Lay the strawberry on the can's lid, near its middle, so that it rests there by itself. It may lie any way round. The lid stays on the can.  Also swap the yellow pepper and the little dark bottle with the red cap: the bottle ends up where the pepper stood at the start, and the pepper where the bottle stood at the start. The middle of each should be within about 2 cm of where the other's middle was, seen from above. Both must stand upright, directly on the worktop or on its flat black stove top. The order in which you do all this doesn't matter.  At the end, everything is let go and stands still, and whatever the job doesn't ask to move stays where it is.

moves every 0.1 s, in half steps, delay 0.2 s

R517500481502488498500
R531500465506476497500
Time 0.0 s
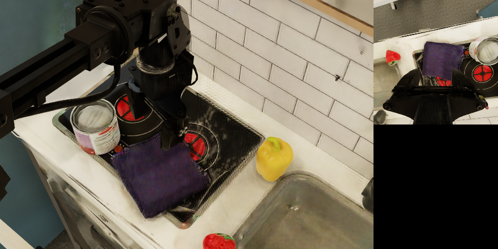C553 R492614335498599490435506576051

R546500442506464497500
R560498430508456499500
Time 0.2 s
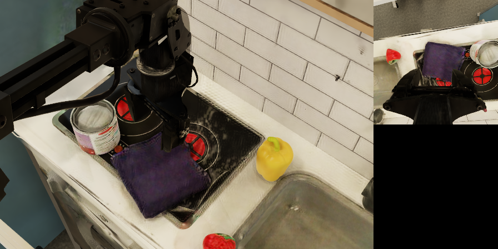C553 R494614331498600491426505567051

R561506427510456500500
R559512428512458500500
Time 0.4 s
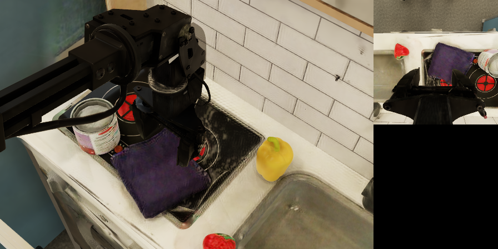C553 R500614325500600493415503552051

R552550433509462503500
R547582440507464505500
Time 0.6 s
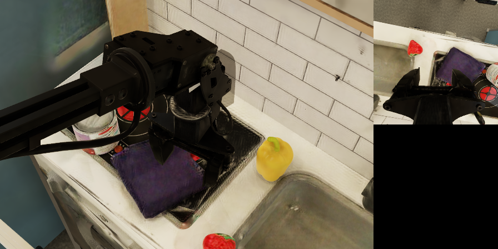C553 R504616319500600495408502539051

R527588455503474506500
R512586476501488506500
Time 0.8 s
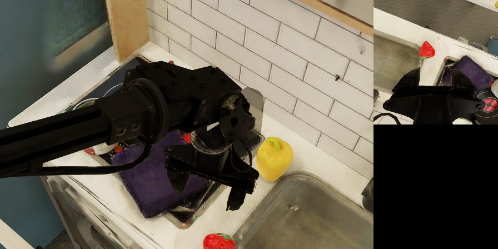C553 R510624313501600499403501522051

R501564492501492504500
R496544499501494504500
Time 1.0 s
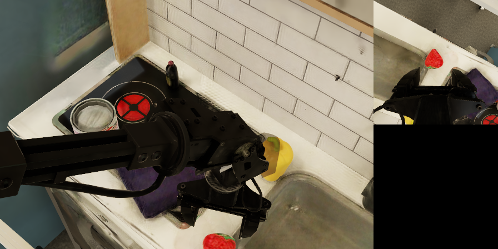C553 R511630311500600499402501519051

R501518504
R501504504
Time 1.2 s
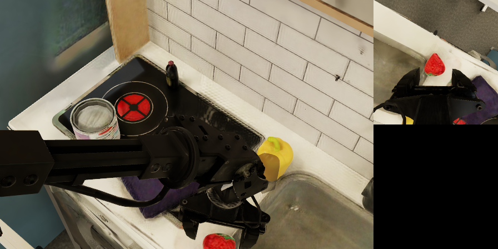C553 R511634311499600499401500517051

hold
R503500504
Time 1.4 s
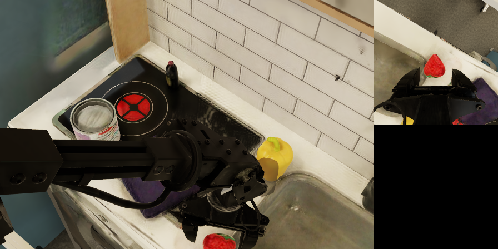C553 R511635311499600498401499517051

R503500504
R503500504
hold
R501502504
R501502504
R501500504
R503500506
R503500506
R501502504
R501502504
R501500506
R501500504
R501502504
R503500504
R503500506
R501500506
R501502504
R501502504
R503500504
R501500506
R501502504
R501502504
R501500506
R502514502
R502530498504502499500
R498536500
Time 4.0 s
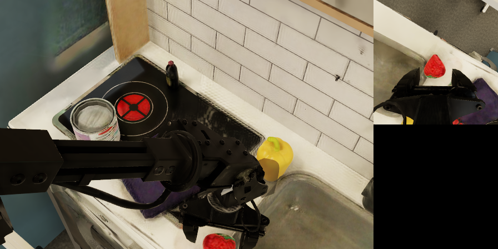C553 R511635310499600499401499516051

R494536503500498502500
R496528503
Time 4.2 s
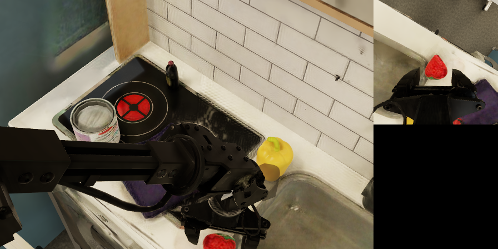C553 R512639310500600500402500518051

R496522503
R498516502
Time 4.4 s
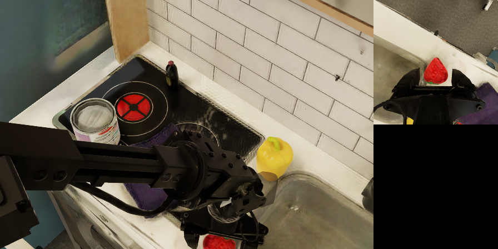C553 R511641310499600499402499517051

R498516502
R499508504502500500460
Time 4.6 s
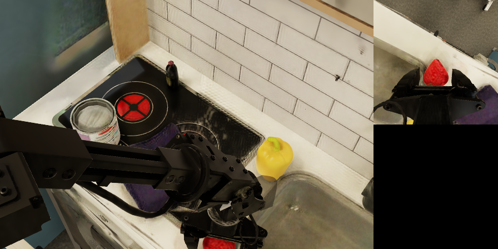C553 R511642310499600499401499517051

R501500506502500500460
R501500506502500500461
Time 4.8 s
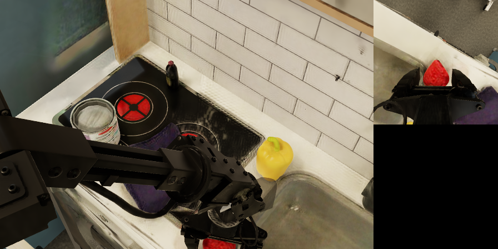C553 R512643310499600499401499517040

R501500504502498500462
R505476505501498496462
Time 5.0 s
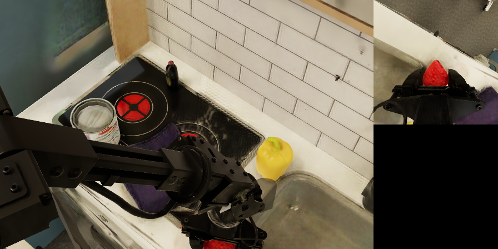C553 R512643310499600499401499517038

R509452507501500496462
R499426516
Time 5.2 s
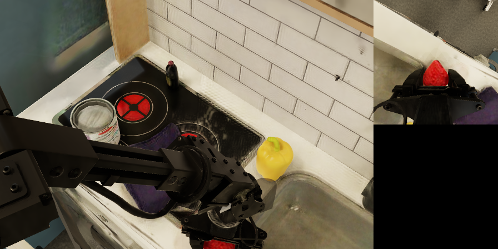C553 R511643310498600498401498517038

R492406528503496493490
R467406550505494491490
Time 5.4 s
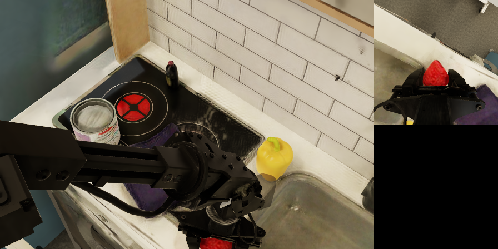C553 R510637310497600498402497519038

R445416572505494493490
R423448589503488495490
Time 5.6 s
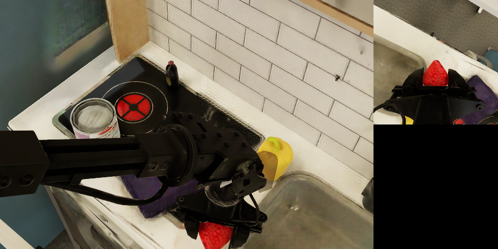C553 R508628313498600498402499521038

R414478597502488498490
R404496600500488500490
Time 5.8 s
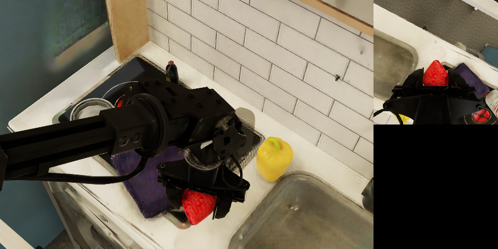C553 R502622320499600498402500522038

R403500602502486500490
R402504597500486500490
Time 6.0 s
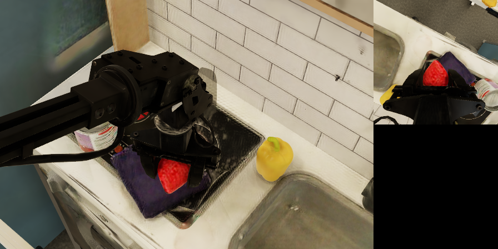C553 R491620331500600499402500522038

R400504595500488500490
R405510590502488500490
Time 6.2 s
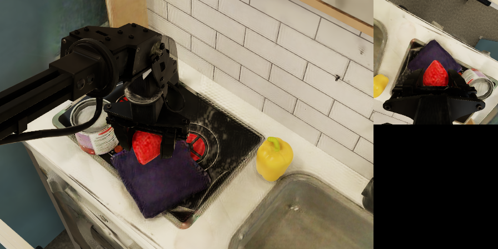C553 R483621340500600499402500521038

R412516587504490499490
R435524563504492499490
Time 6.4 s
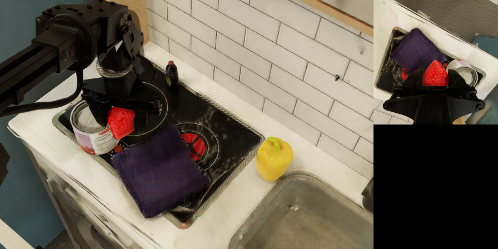C553 R476621347500600499402500520038

R454532542502492500490
R478534514498494500490
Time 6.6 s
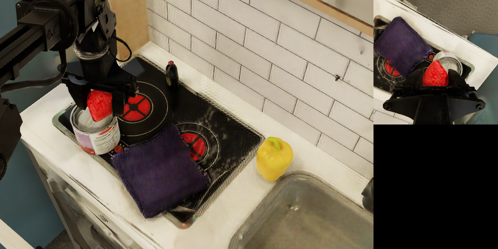C553 R469624353500600499402500519038

R492534499496496501490
R498524498
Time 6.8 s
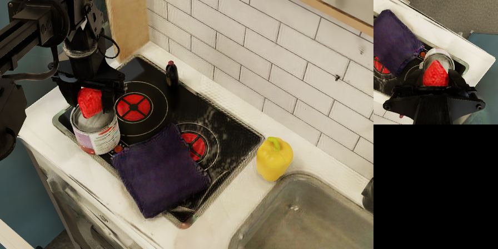C553 R468626354500600499402500518038

R496520499
R496508503
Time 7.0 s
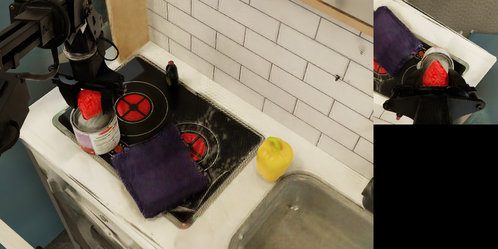C553 R468628354500600499402500518038

R497500505502496500490
R497498505
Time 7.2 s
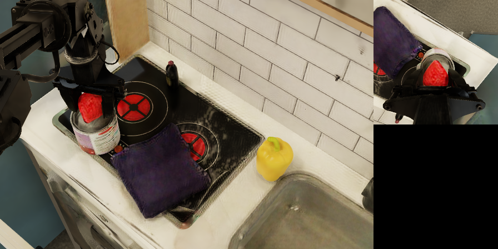C553 R468628354500600498402500518038

R496500503
R496502503
R497500505
R496502503
R496500503
R496502503
R496502503
R496502503
R496500503
R496502503
R496502503
R496502503
R497500505
R496502503
R496500503
R496500503
hold
R496502503
R496502503
R496500503
R496500503
R496500503
R496500503
R496500503
R496502503502498500514
R498502502502498500514
R496500503502498500512
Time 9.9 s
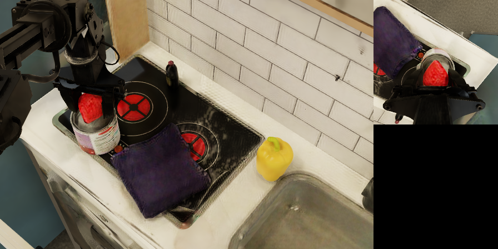C553 R468628354500600498402500518039

R496500503
hold
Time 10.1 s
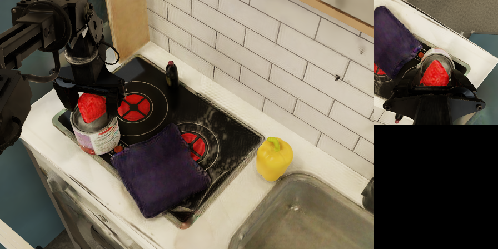C553 R468628354500600499402500518050

R496502503
hold
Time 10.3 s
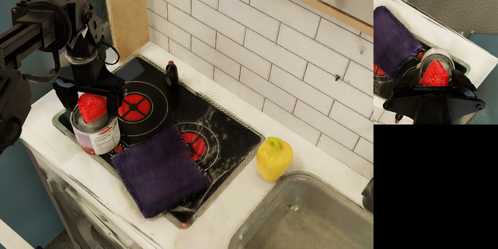C553 R468628354500600498402500518051

R503470506502498500500
R507442507504500499500
R530442534510500496489
R550450559515498496489
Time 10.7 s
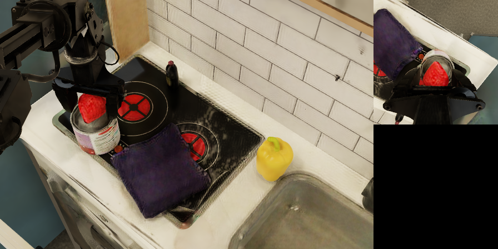C553 R468625354500600496402500518051

R567474580520498497494
R578490593526502500500
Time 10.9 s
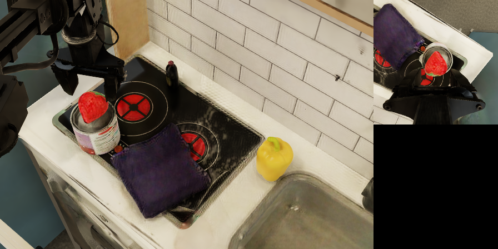C553 R471618360501600504401501516041

R588510585526504500500
R597520574524504498500
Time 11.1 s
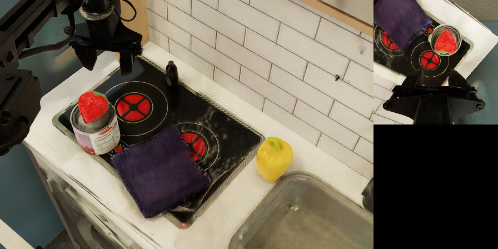C553 R478617369503599512401501515040

R581542548516504499500
R562556531512504500500
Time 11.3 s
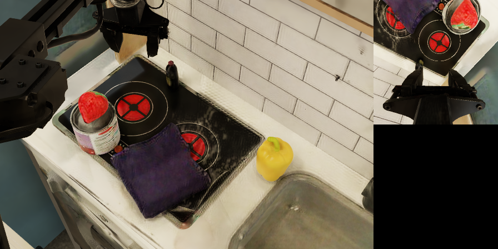C553 R487618376504598520401501515040

R530556511
R510550498500500502500
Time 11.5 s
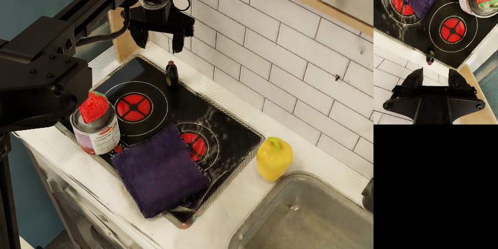C553 R493623380505597525401501516040

R500522498
R496506501
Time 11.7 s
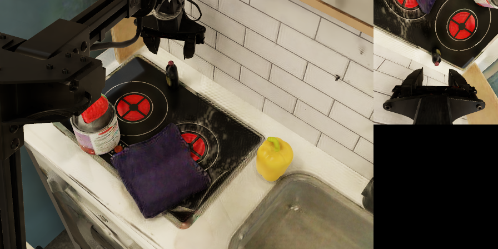C553 R494627380505596526401501516040

R497496505
R499498504
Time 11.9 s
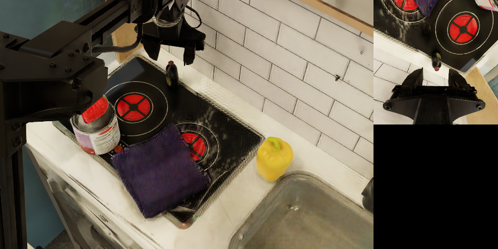C553 R494628380505597525401501516040

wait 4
R498518500
R497538496
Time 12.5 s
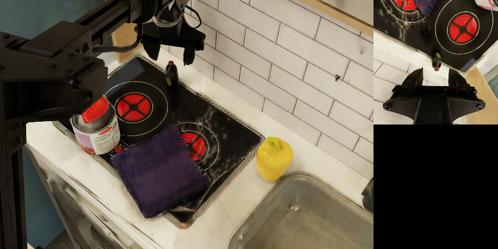C553 R494628380504596526401500516040

R495546497
R495548497
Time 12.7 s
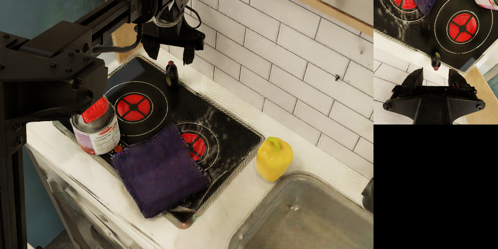C553 R494630380505596527401500516040

R496538499
R497530496
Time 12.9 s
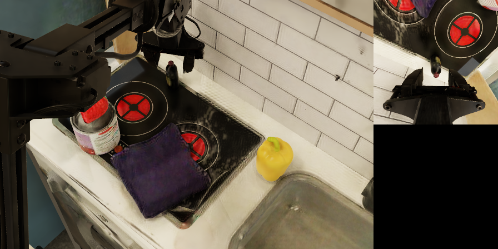C553 R494634380504596526401500517040

R498522498
R500518500
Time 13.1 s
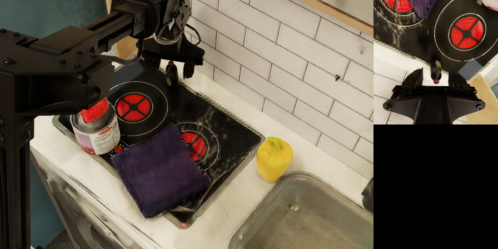C553 R494636380504596526401500517040

R500510500500500500460
R500500500500500500460
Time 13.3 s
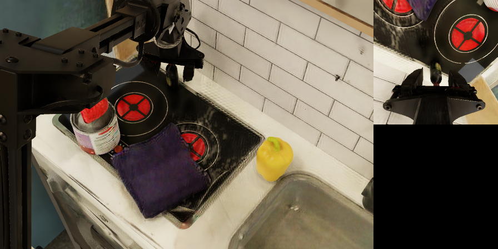C553 R494638380504596526401500516033

R498496502500498500474
R498500500500500500483
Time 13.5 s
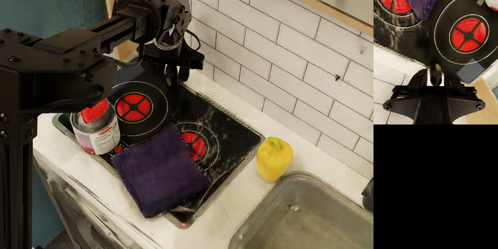C553 R494638380504596526401500516018

R504472501502502498483
R509446505503502495483
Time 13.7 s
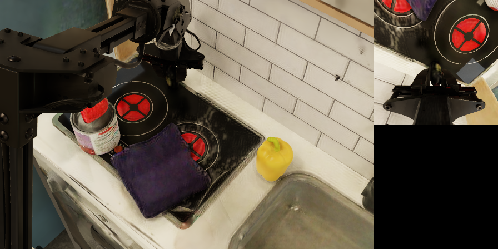C553 R494638380504596526401500516018

R516450471502500500490
R525458443502498502490
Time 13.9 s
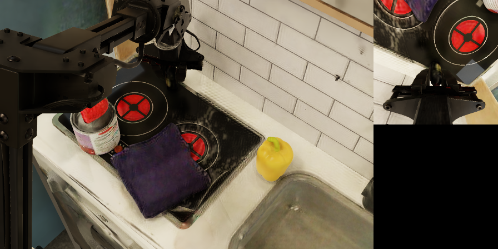C553 R494636379503597524401499516018

R544474418502502500490
R556490408504506497490
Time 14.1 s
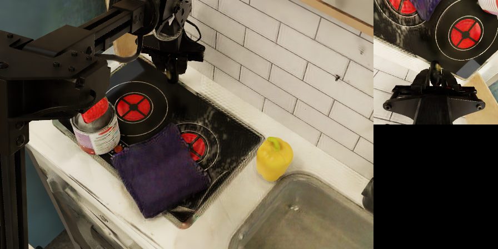C553 R495631375504596526401500514018

R554500417506506497490
R547508426504506497490
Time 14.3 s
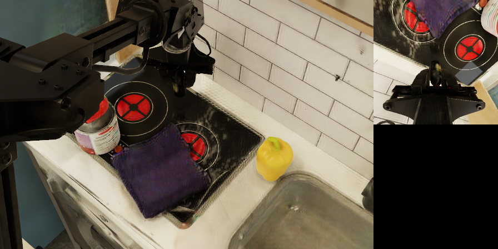C553 R501631364503597526401500514018

R529528451498504500490
R515544469496504503490
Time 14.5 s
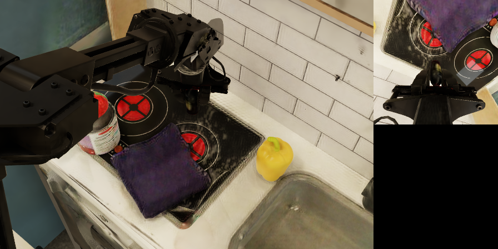C553 R504632359504596527401500515018

R504540487
R497530494
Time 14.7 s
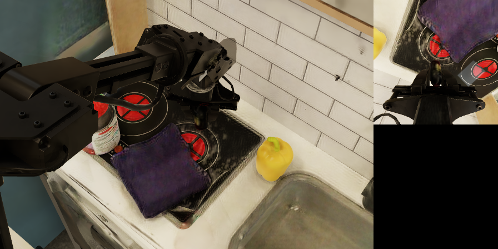C553 R506634356505596527401500516018

R498520498
R500514500
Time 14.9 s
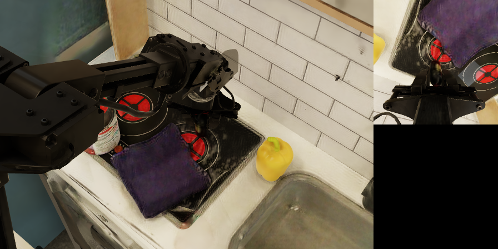C553 R506637356504596526401500516018

R498506500
R500498502
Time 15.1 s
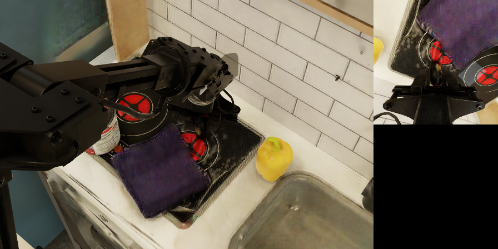C553 R506638356504596526401500517018

hold
hold
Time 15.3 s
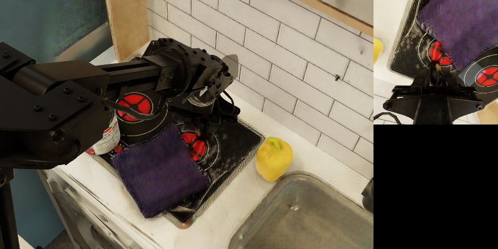C553 R506638356504596526401500517018

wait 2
R500500500502498498518
R500500498500498498518
R500500500500500500514
hold
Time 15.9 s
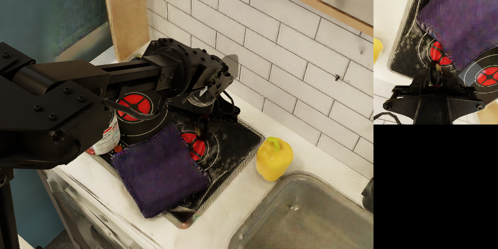C553 R506638356504596526401500516033

hold
hold
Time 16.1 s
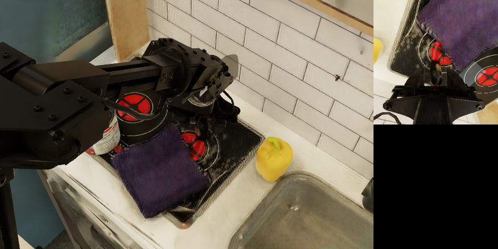C553 R506638356504596526401500516034

hold
R504470501
R509438505502502498500
R529414493503502495500
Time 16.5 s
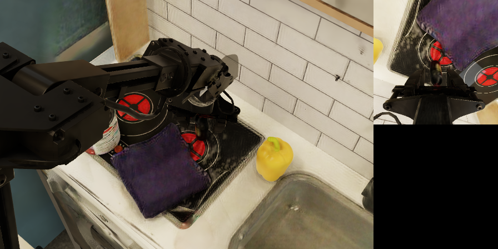C553 R505638355502597524401498516034

R549400480503500491500
R583436459502508498517
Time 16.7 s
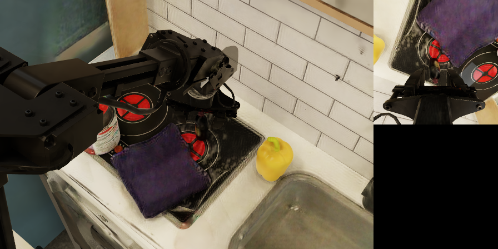C553 R506630355502597525401498516034

R605476445502514502517
R604502443503516504509
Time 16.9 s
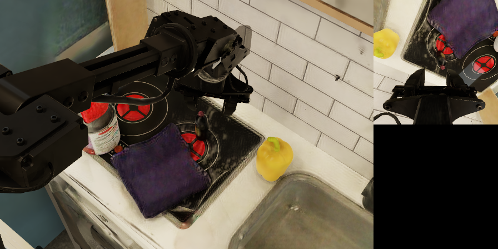C553 R513622353504597526401500515041

R591514447500514502500
R560526460498510500500
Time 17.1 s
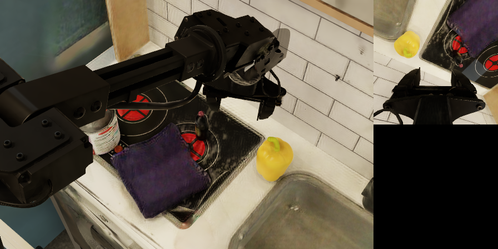C553 R523621347505596527402499520050

R534532474500508500500
R515520490
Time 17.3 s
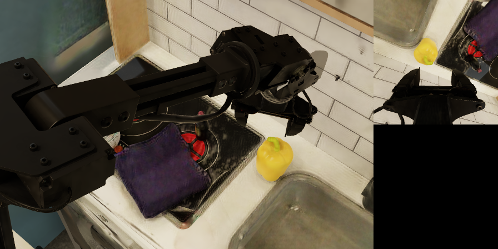C553 R530624343506596526403499524050

R504502499
hold
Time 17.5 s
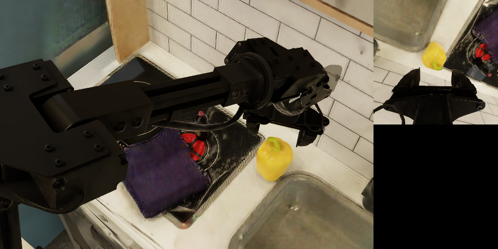C553 R531625342506596526403500525050

hold
hold
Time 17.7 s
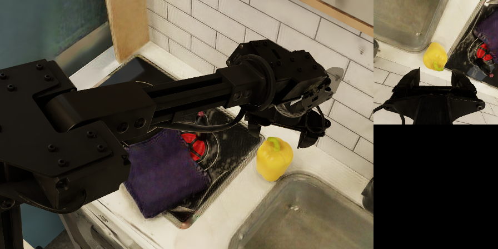C553 R531625342506596526403500525050

hold
R498520498
R495538497498498502500
R493546497
R496548499
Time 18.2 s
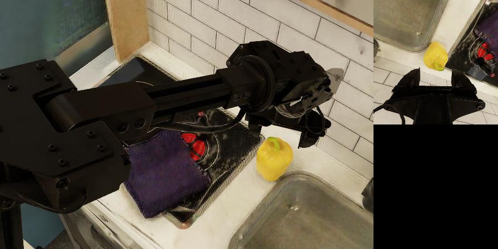C553 R531628342506596526403500524050

R496536499
R495528497
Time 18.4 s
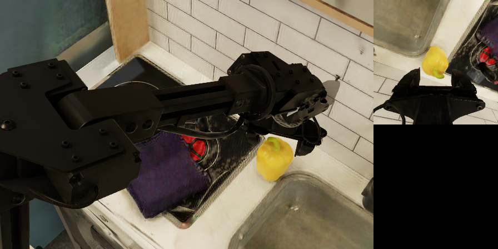C553 R531632342506596526403499524050

R498520498
R498518498
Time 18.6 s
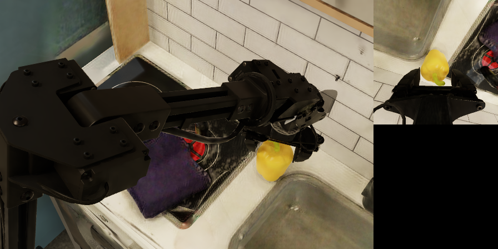C553 R531634342506596526403499524050

R498508500500500498460
R500498500500500498460
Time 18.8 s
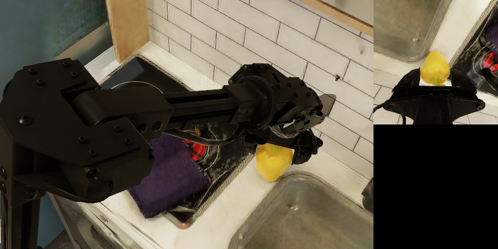C553 R531635342506596526403499524050

R500498500500500500460
R500500500500500500460
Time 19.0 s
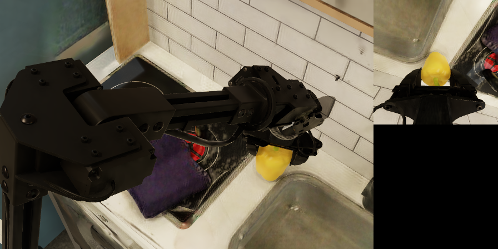C553 R531636342506596526403499524044

R499474504500498498460
R498448511499496496460
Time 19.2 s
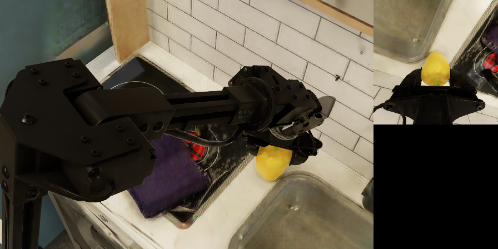C553 R531635342506596526403499524044

R479444534
R467442558503498493490
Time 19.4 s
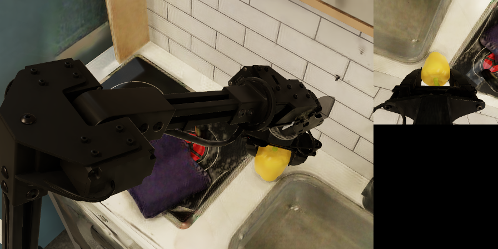C553 R530634342504597525403498525044

R438472581500494498490
R424496593496492501490
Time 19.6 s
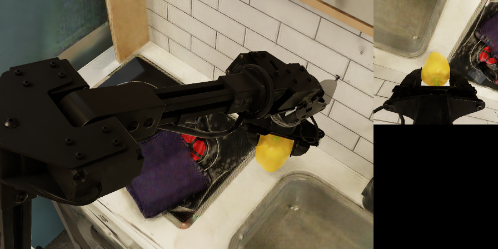C553 R529628346506597525404499527044

R416502596498492498490
R410500597499492496490
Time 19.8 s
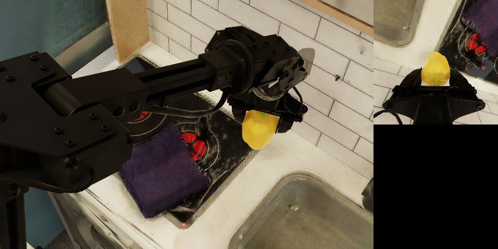C553 R520626356507596525404499528044

R405504590498492498490
R404504584500492498490
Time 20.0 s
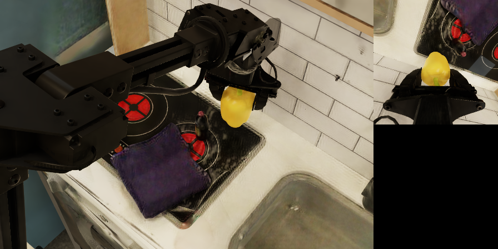C553 R514627363507597525404500528044

R413510575502492498490
R424514567503492495490
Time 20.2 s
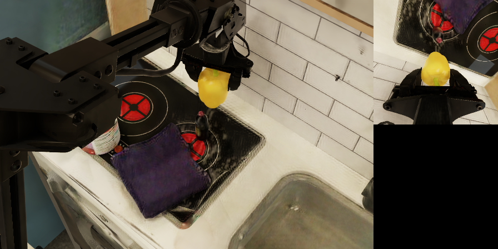C553 R504627373507596525404499527044

R446526541501494496490
R462538518498496498490
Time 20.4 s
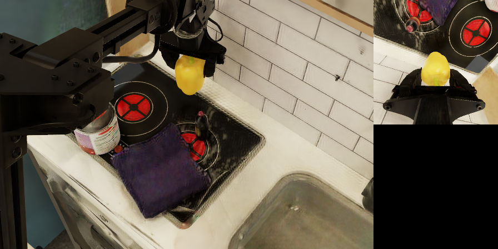C553 R499628377507596525404500527044

R482536503
R495530497496498501490
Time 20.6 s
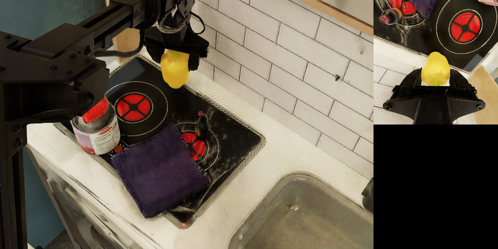C553 R495631380507596527403500525044

R497520496
R500516498
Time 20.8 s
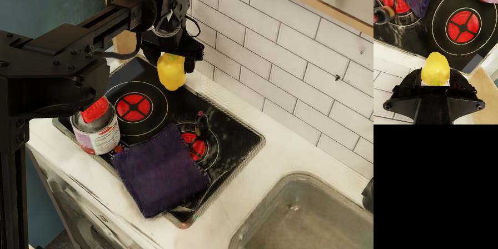C553 R495633380507596526403500525044

R500506500
R500496500502500500490
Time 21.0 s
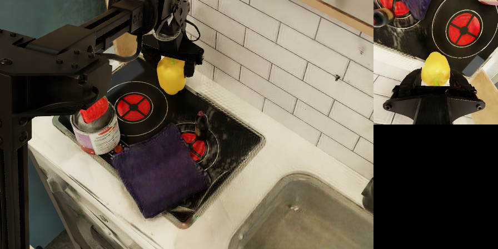C553 R495634380507597525403500525044

hold
hold
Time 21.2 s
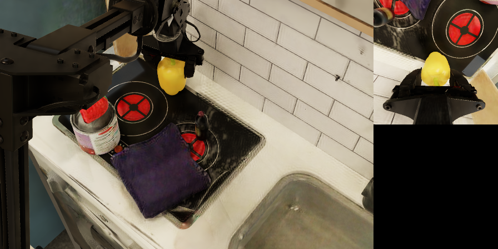C553 R495634380507596526403500525044

hold
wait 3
R498502500498498498514
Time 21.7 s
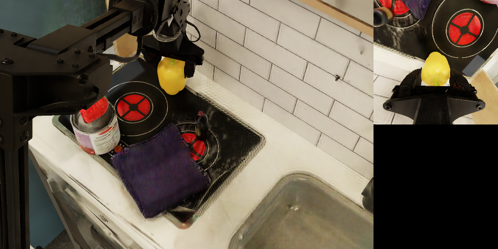C553 R495634380507596526403500525044

R500502498498498498508
R500500498500500500506
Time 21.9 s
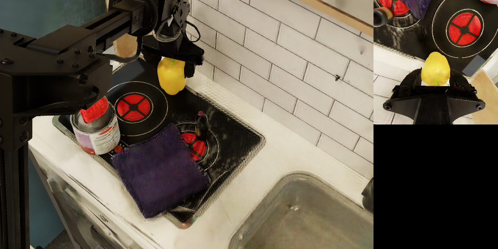C553 R495634380507596526403500525044

hold
hold
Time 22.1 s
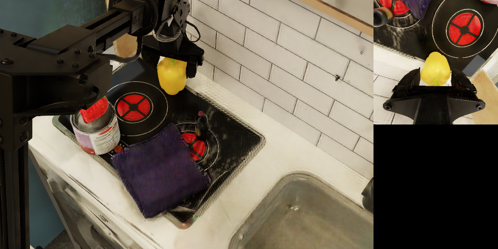C553 R495635380507597525403500525050

hold
R505468503
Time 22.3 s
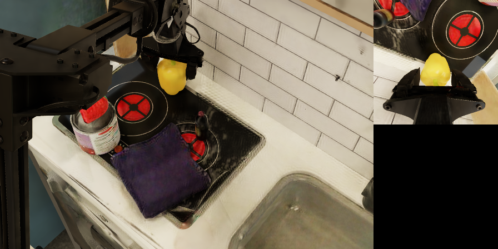C553 R494635379506597525403500525050

R511436504504504497500
R513438468498502500489
R518446432493500505489
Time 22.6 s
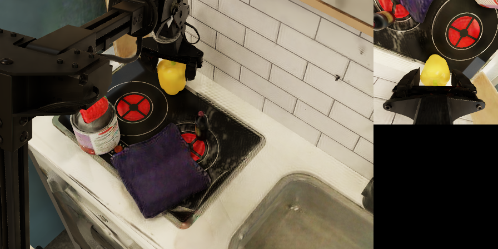C553 R494630379506597524403500525048

R532468406487500506494
R547488397486506504500
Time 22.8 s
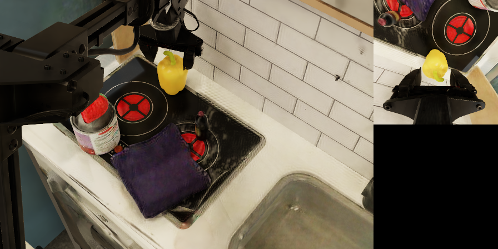C553 R494626374505597522403500523041

R551498411488506504500
R548504432490504504500
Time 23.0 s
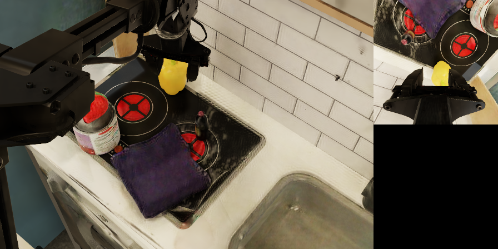C553 R498625365504598517403500523040

R538520460492504503500
R527534478494504503500
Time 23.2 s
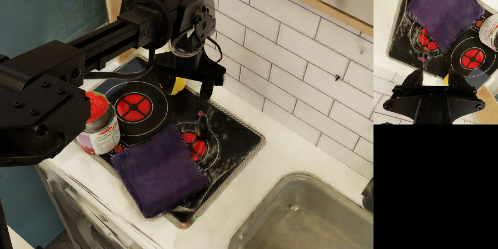C553 R504626357503599514403500523040

R511520492
R500504500
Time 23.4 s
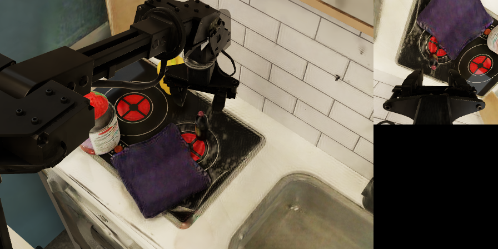C553 R506628355503599513403500523040

R498496502
hold
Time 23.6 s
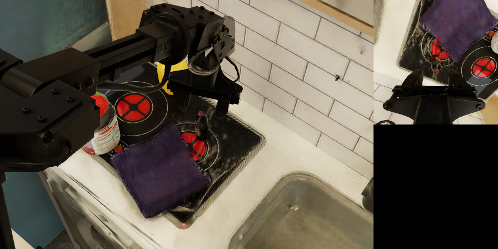C553 R506628355503599513403500523040

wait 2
R498516500500504502500
R496536499500506502500
R496542501
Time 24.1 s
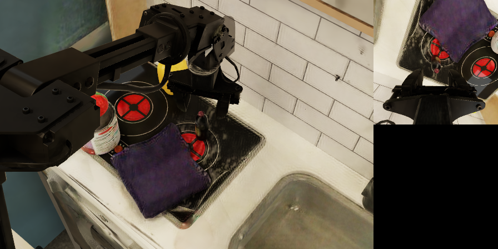C553 R506629356503599513403500524040

R495544497496498503500
R498532498
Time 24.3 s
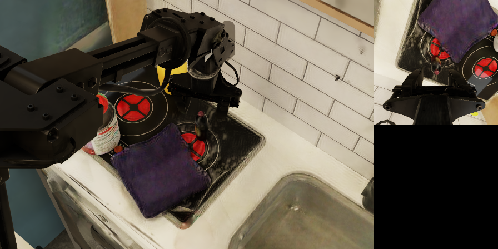C553 R506632355503599513403500525040

R497526496
R497520496
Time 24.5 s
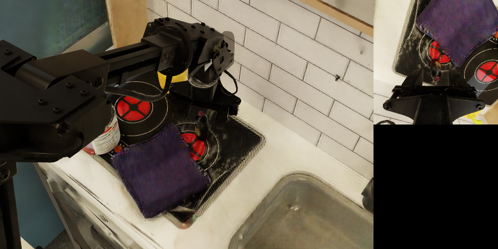C553 R506636355503599512403499525040

R500516498
R500506500502500498460
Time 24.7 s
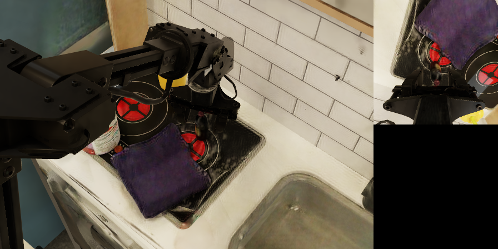C553 R506637355503599512403499525040

R500498502502500498460
R500496502500500500474
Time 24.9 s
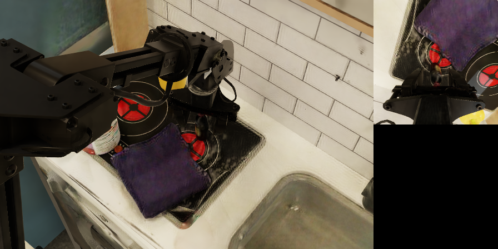C553 R506638355503599512403500525026

R502498500500500500483
R508474501502502498483
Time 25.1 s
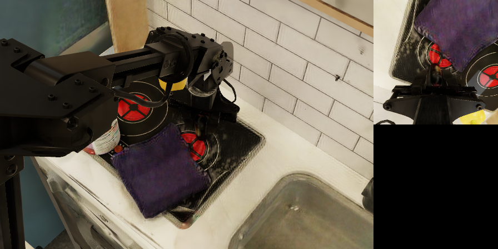C553 R506638355503599512403500525018

R514448502501502496483
R537446488504500497490
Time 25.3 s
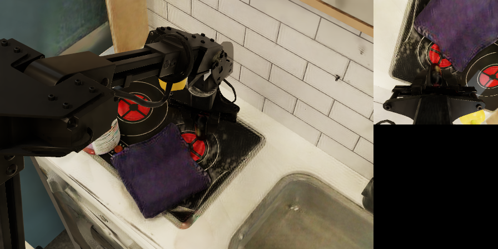C553 R505637355502599511403499525018

R559450478508500497490
R586480456502502500490
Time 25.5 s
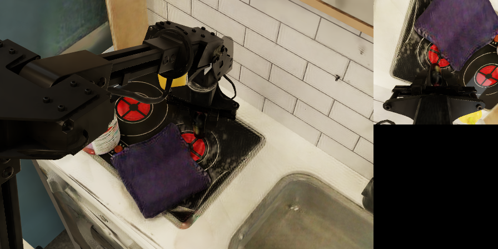C553 R507633355502599512403499523018

R603504445498506502490
R599516448500508500490
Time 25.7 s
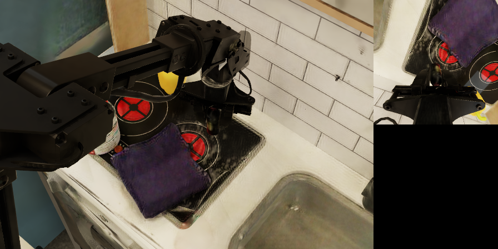C553 R514630351503599513402500522018

R590522457504508497490
R554532469500504500490
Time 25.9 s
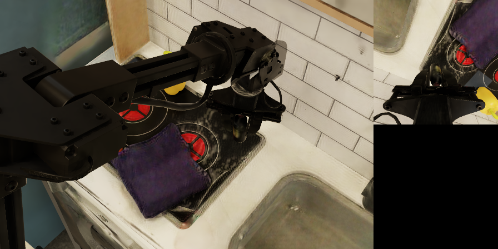C553 R525632345502599513403499523018

R525544476498504502490
R504538489
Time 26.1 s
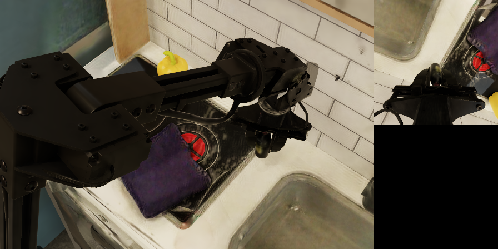C553 R530635343503599513403499525018

R498524500
R498518500
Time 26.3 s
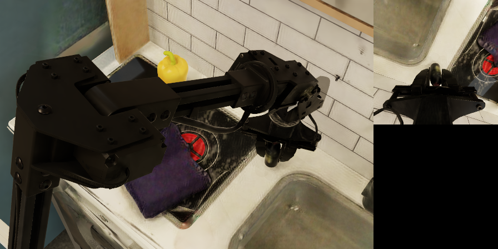C553 R530637342503599513403499525018

R500514498
R500504500
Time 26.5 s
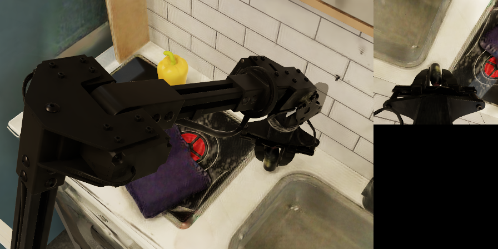C553 R530639342503599513403499525018

R502496502500500498490
R502496502
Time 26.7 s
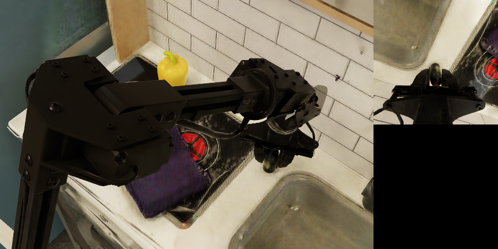C553 R530639342502599513403499525018

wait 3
R502498500500500500518
R502498500500498500518
R502500500500500500514
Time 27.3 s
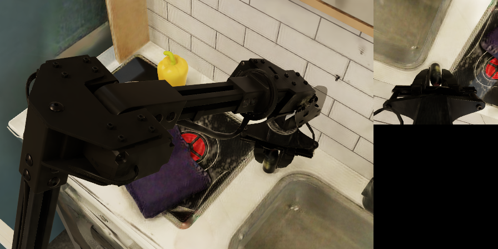C553 R530639342502599513403499525020

hold
hold
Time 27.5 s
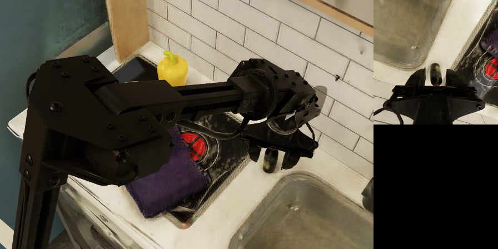C553 R530639342502599513403499525034

hold
hold
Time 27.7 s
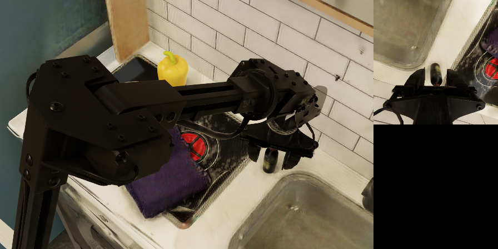C553 R530639342502599513403499525034

R502470502500500498500
R506444501499502496500
R507428503
R507420503503500493500
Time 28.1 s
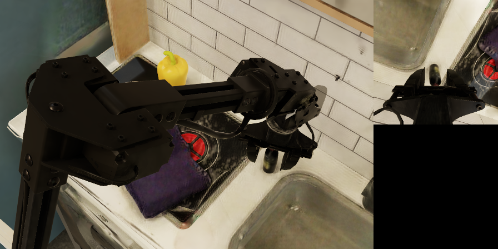C553 R530636342501599511403498525034

R504438501
R502456502
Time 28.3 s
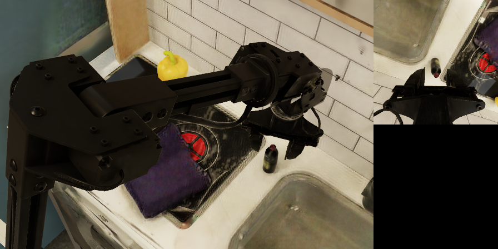C553 R530629342502599512403499525034

R502472500
R502478502
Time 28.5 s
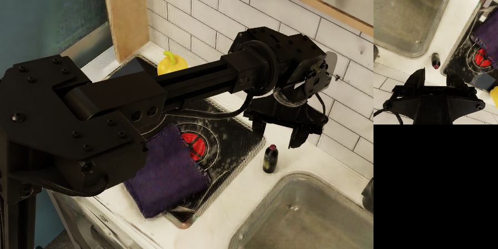C553 R530625342503599513403499525034

R502490500500500500500
R500502500
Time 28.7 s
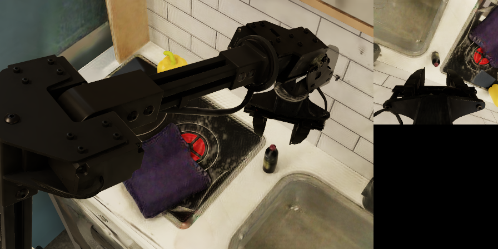C553 R530623342503599513403500525034

hold
hold
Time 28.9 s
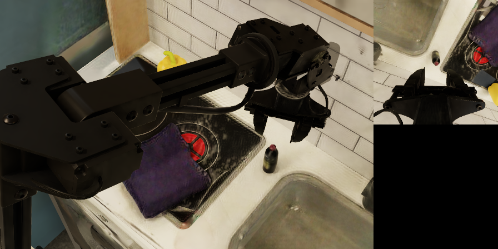C553 R530623342503599513403500525034

hold
hold
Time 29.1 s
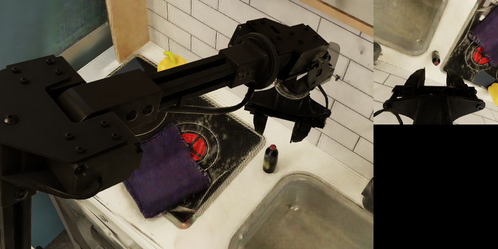C553 R530623342503599513403500525034

hold
hold
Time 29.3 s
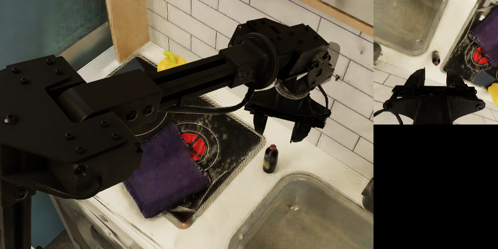C553 R530623342503599513403500525034

hold
hold
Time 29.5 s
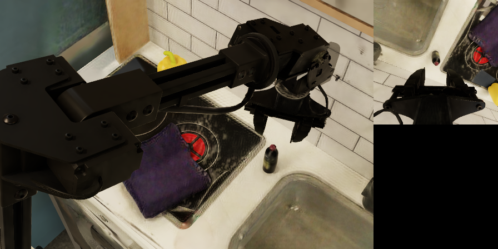C553 R530623342503599513403500525034

hold
hold
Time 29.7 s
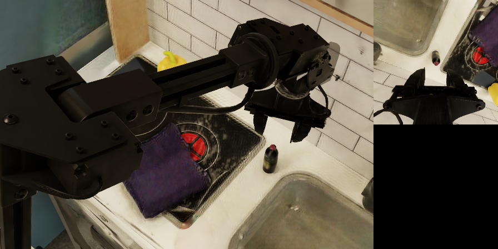C553 R530623342503599513403500525034

hold
hold
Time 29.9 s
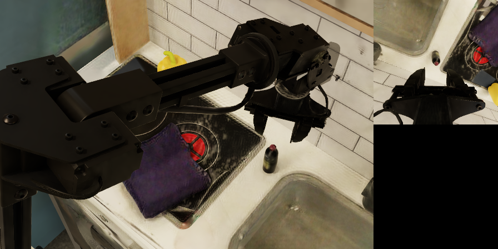C553 R530623342503599513403500525034

hold
hold
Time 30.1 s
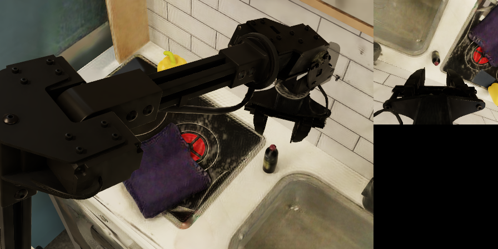C553 R530623342503599513403500525034

done
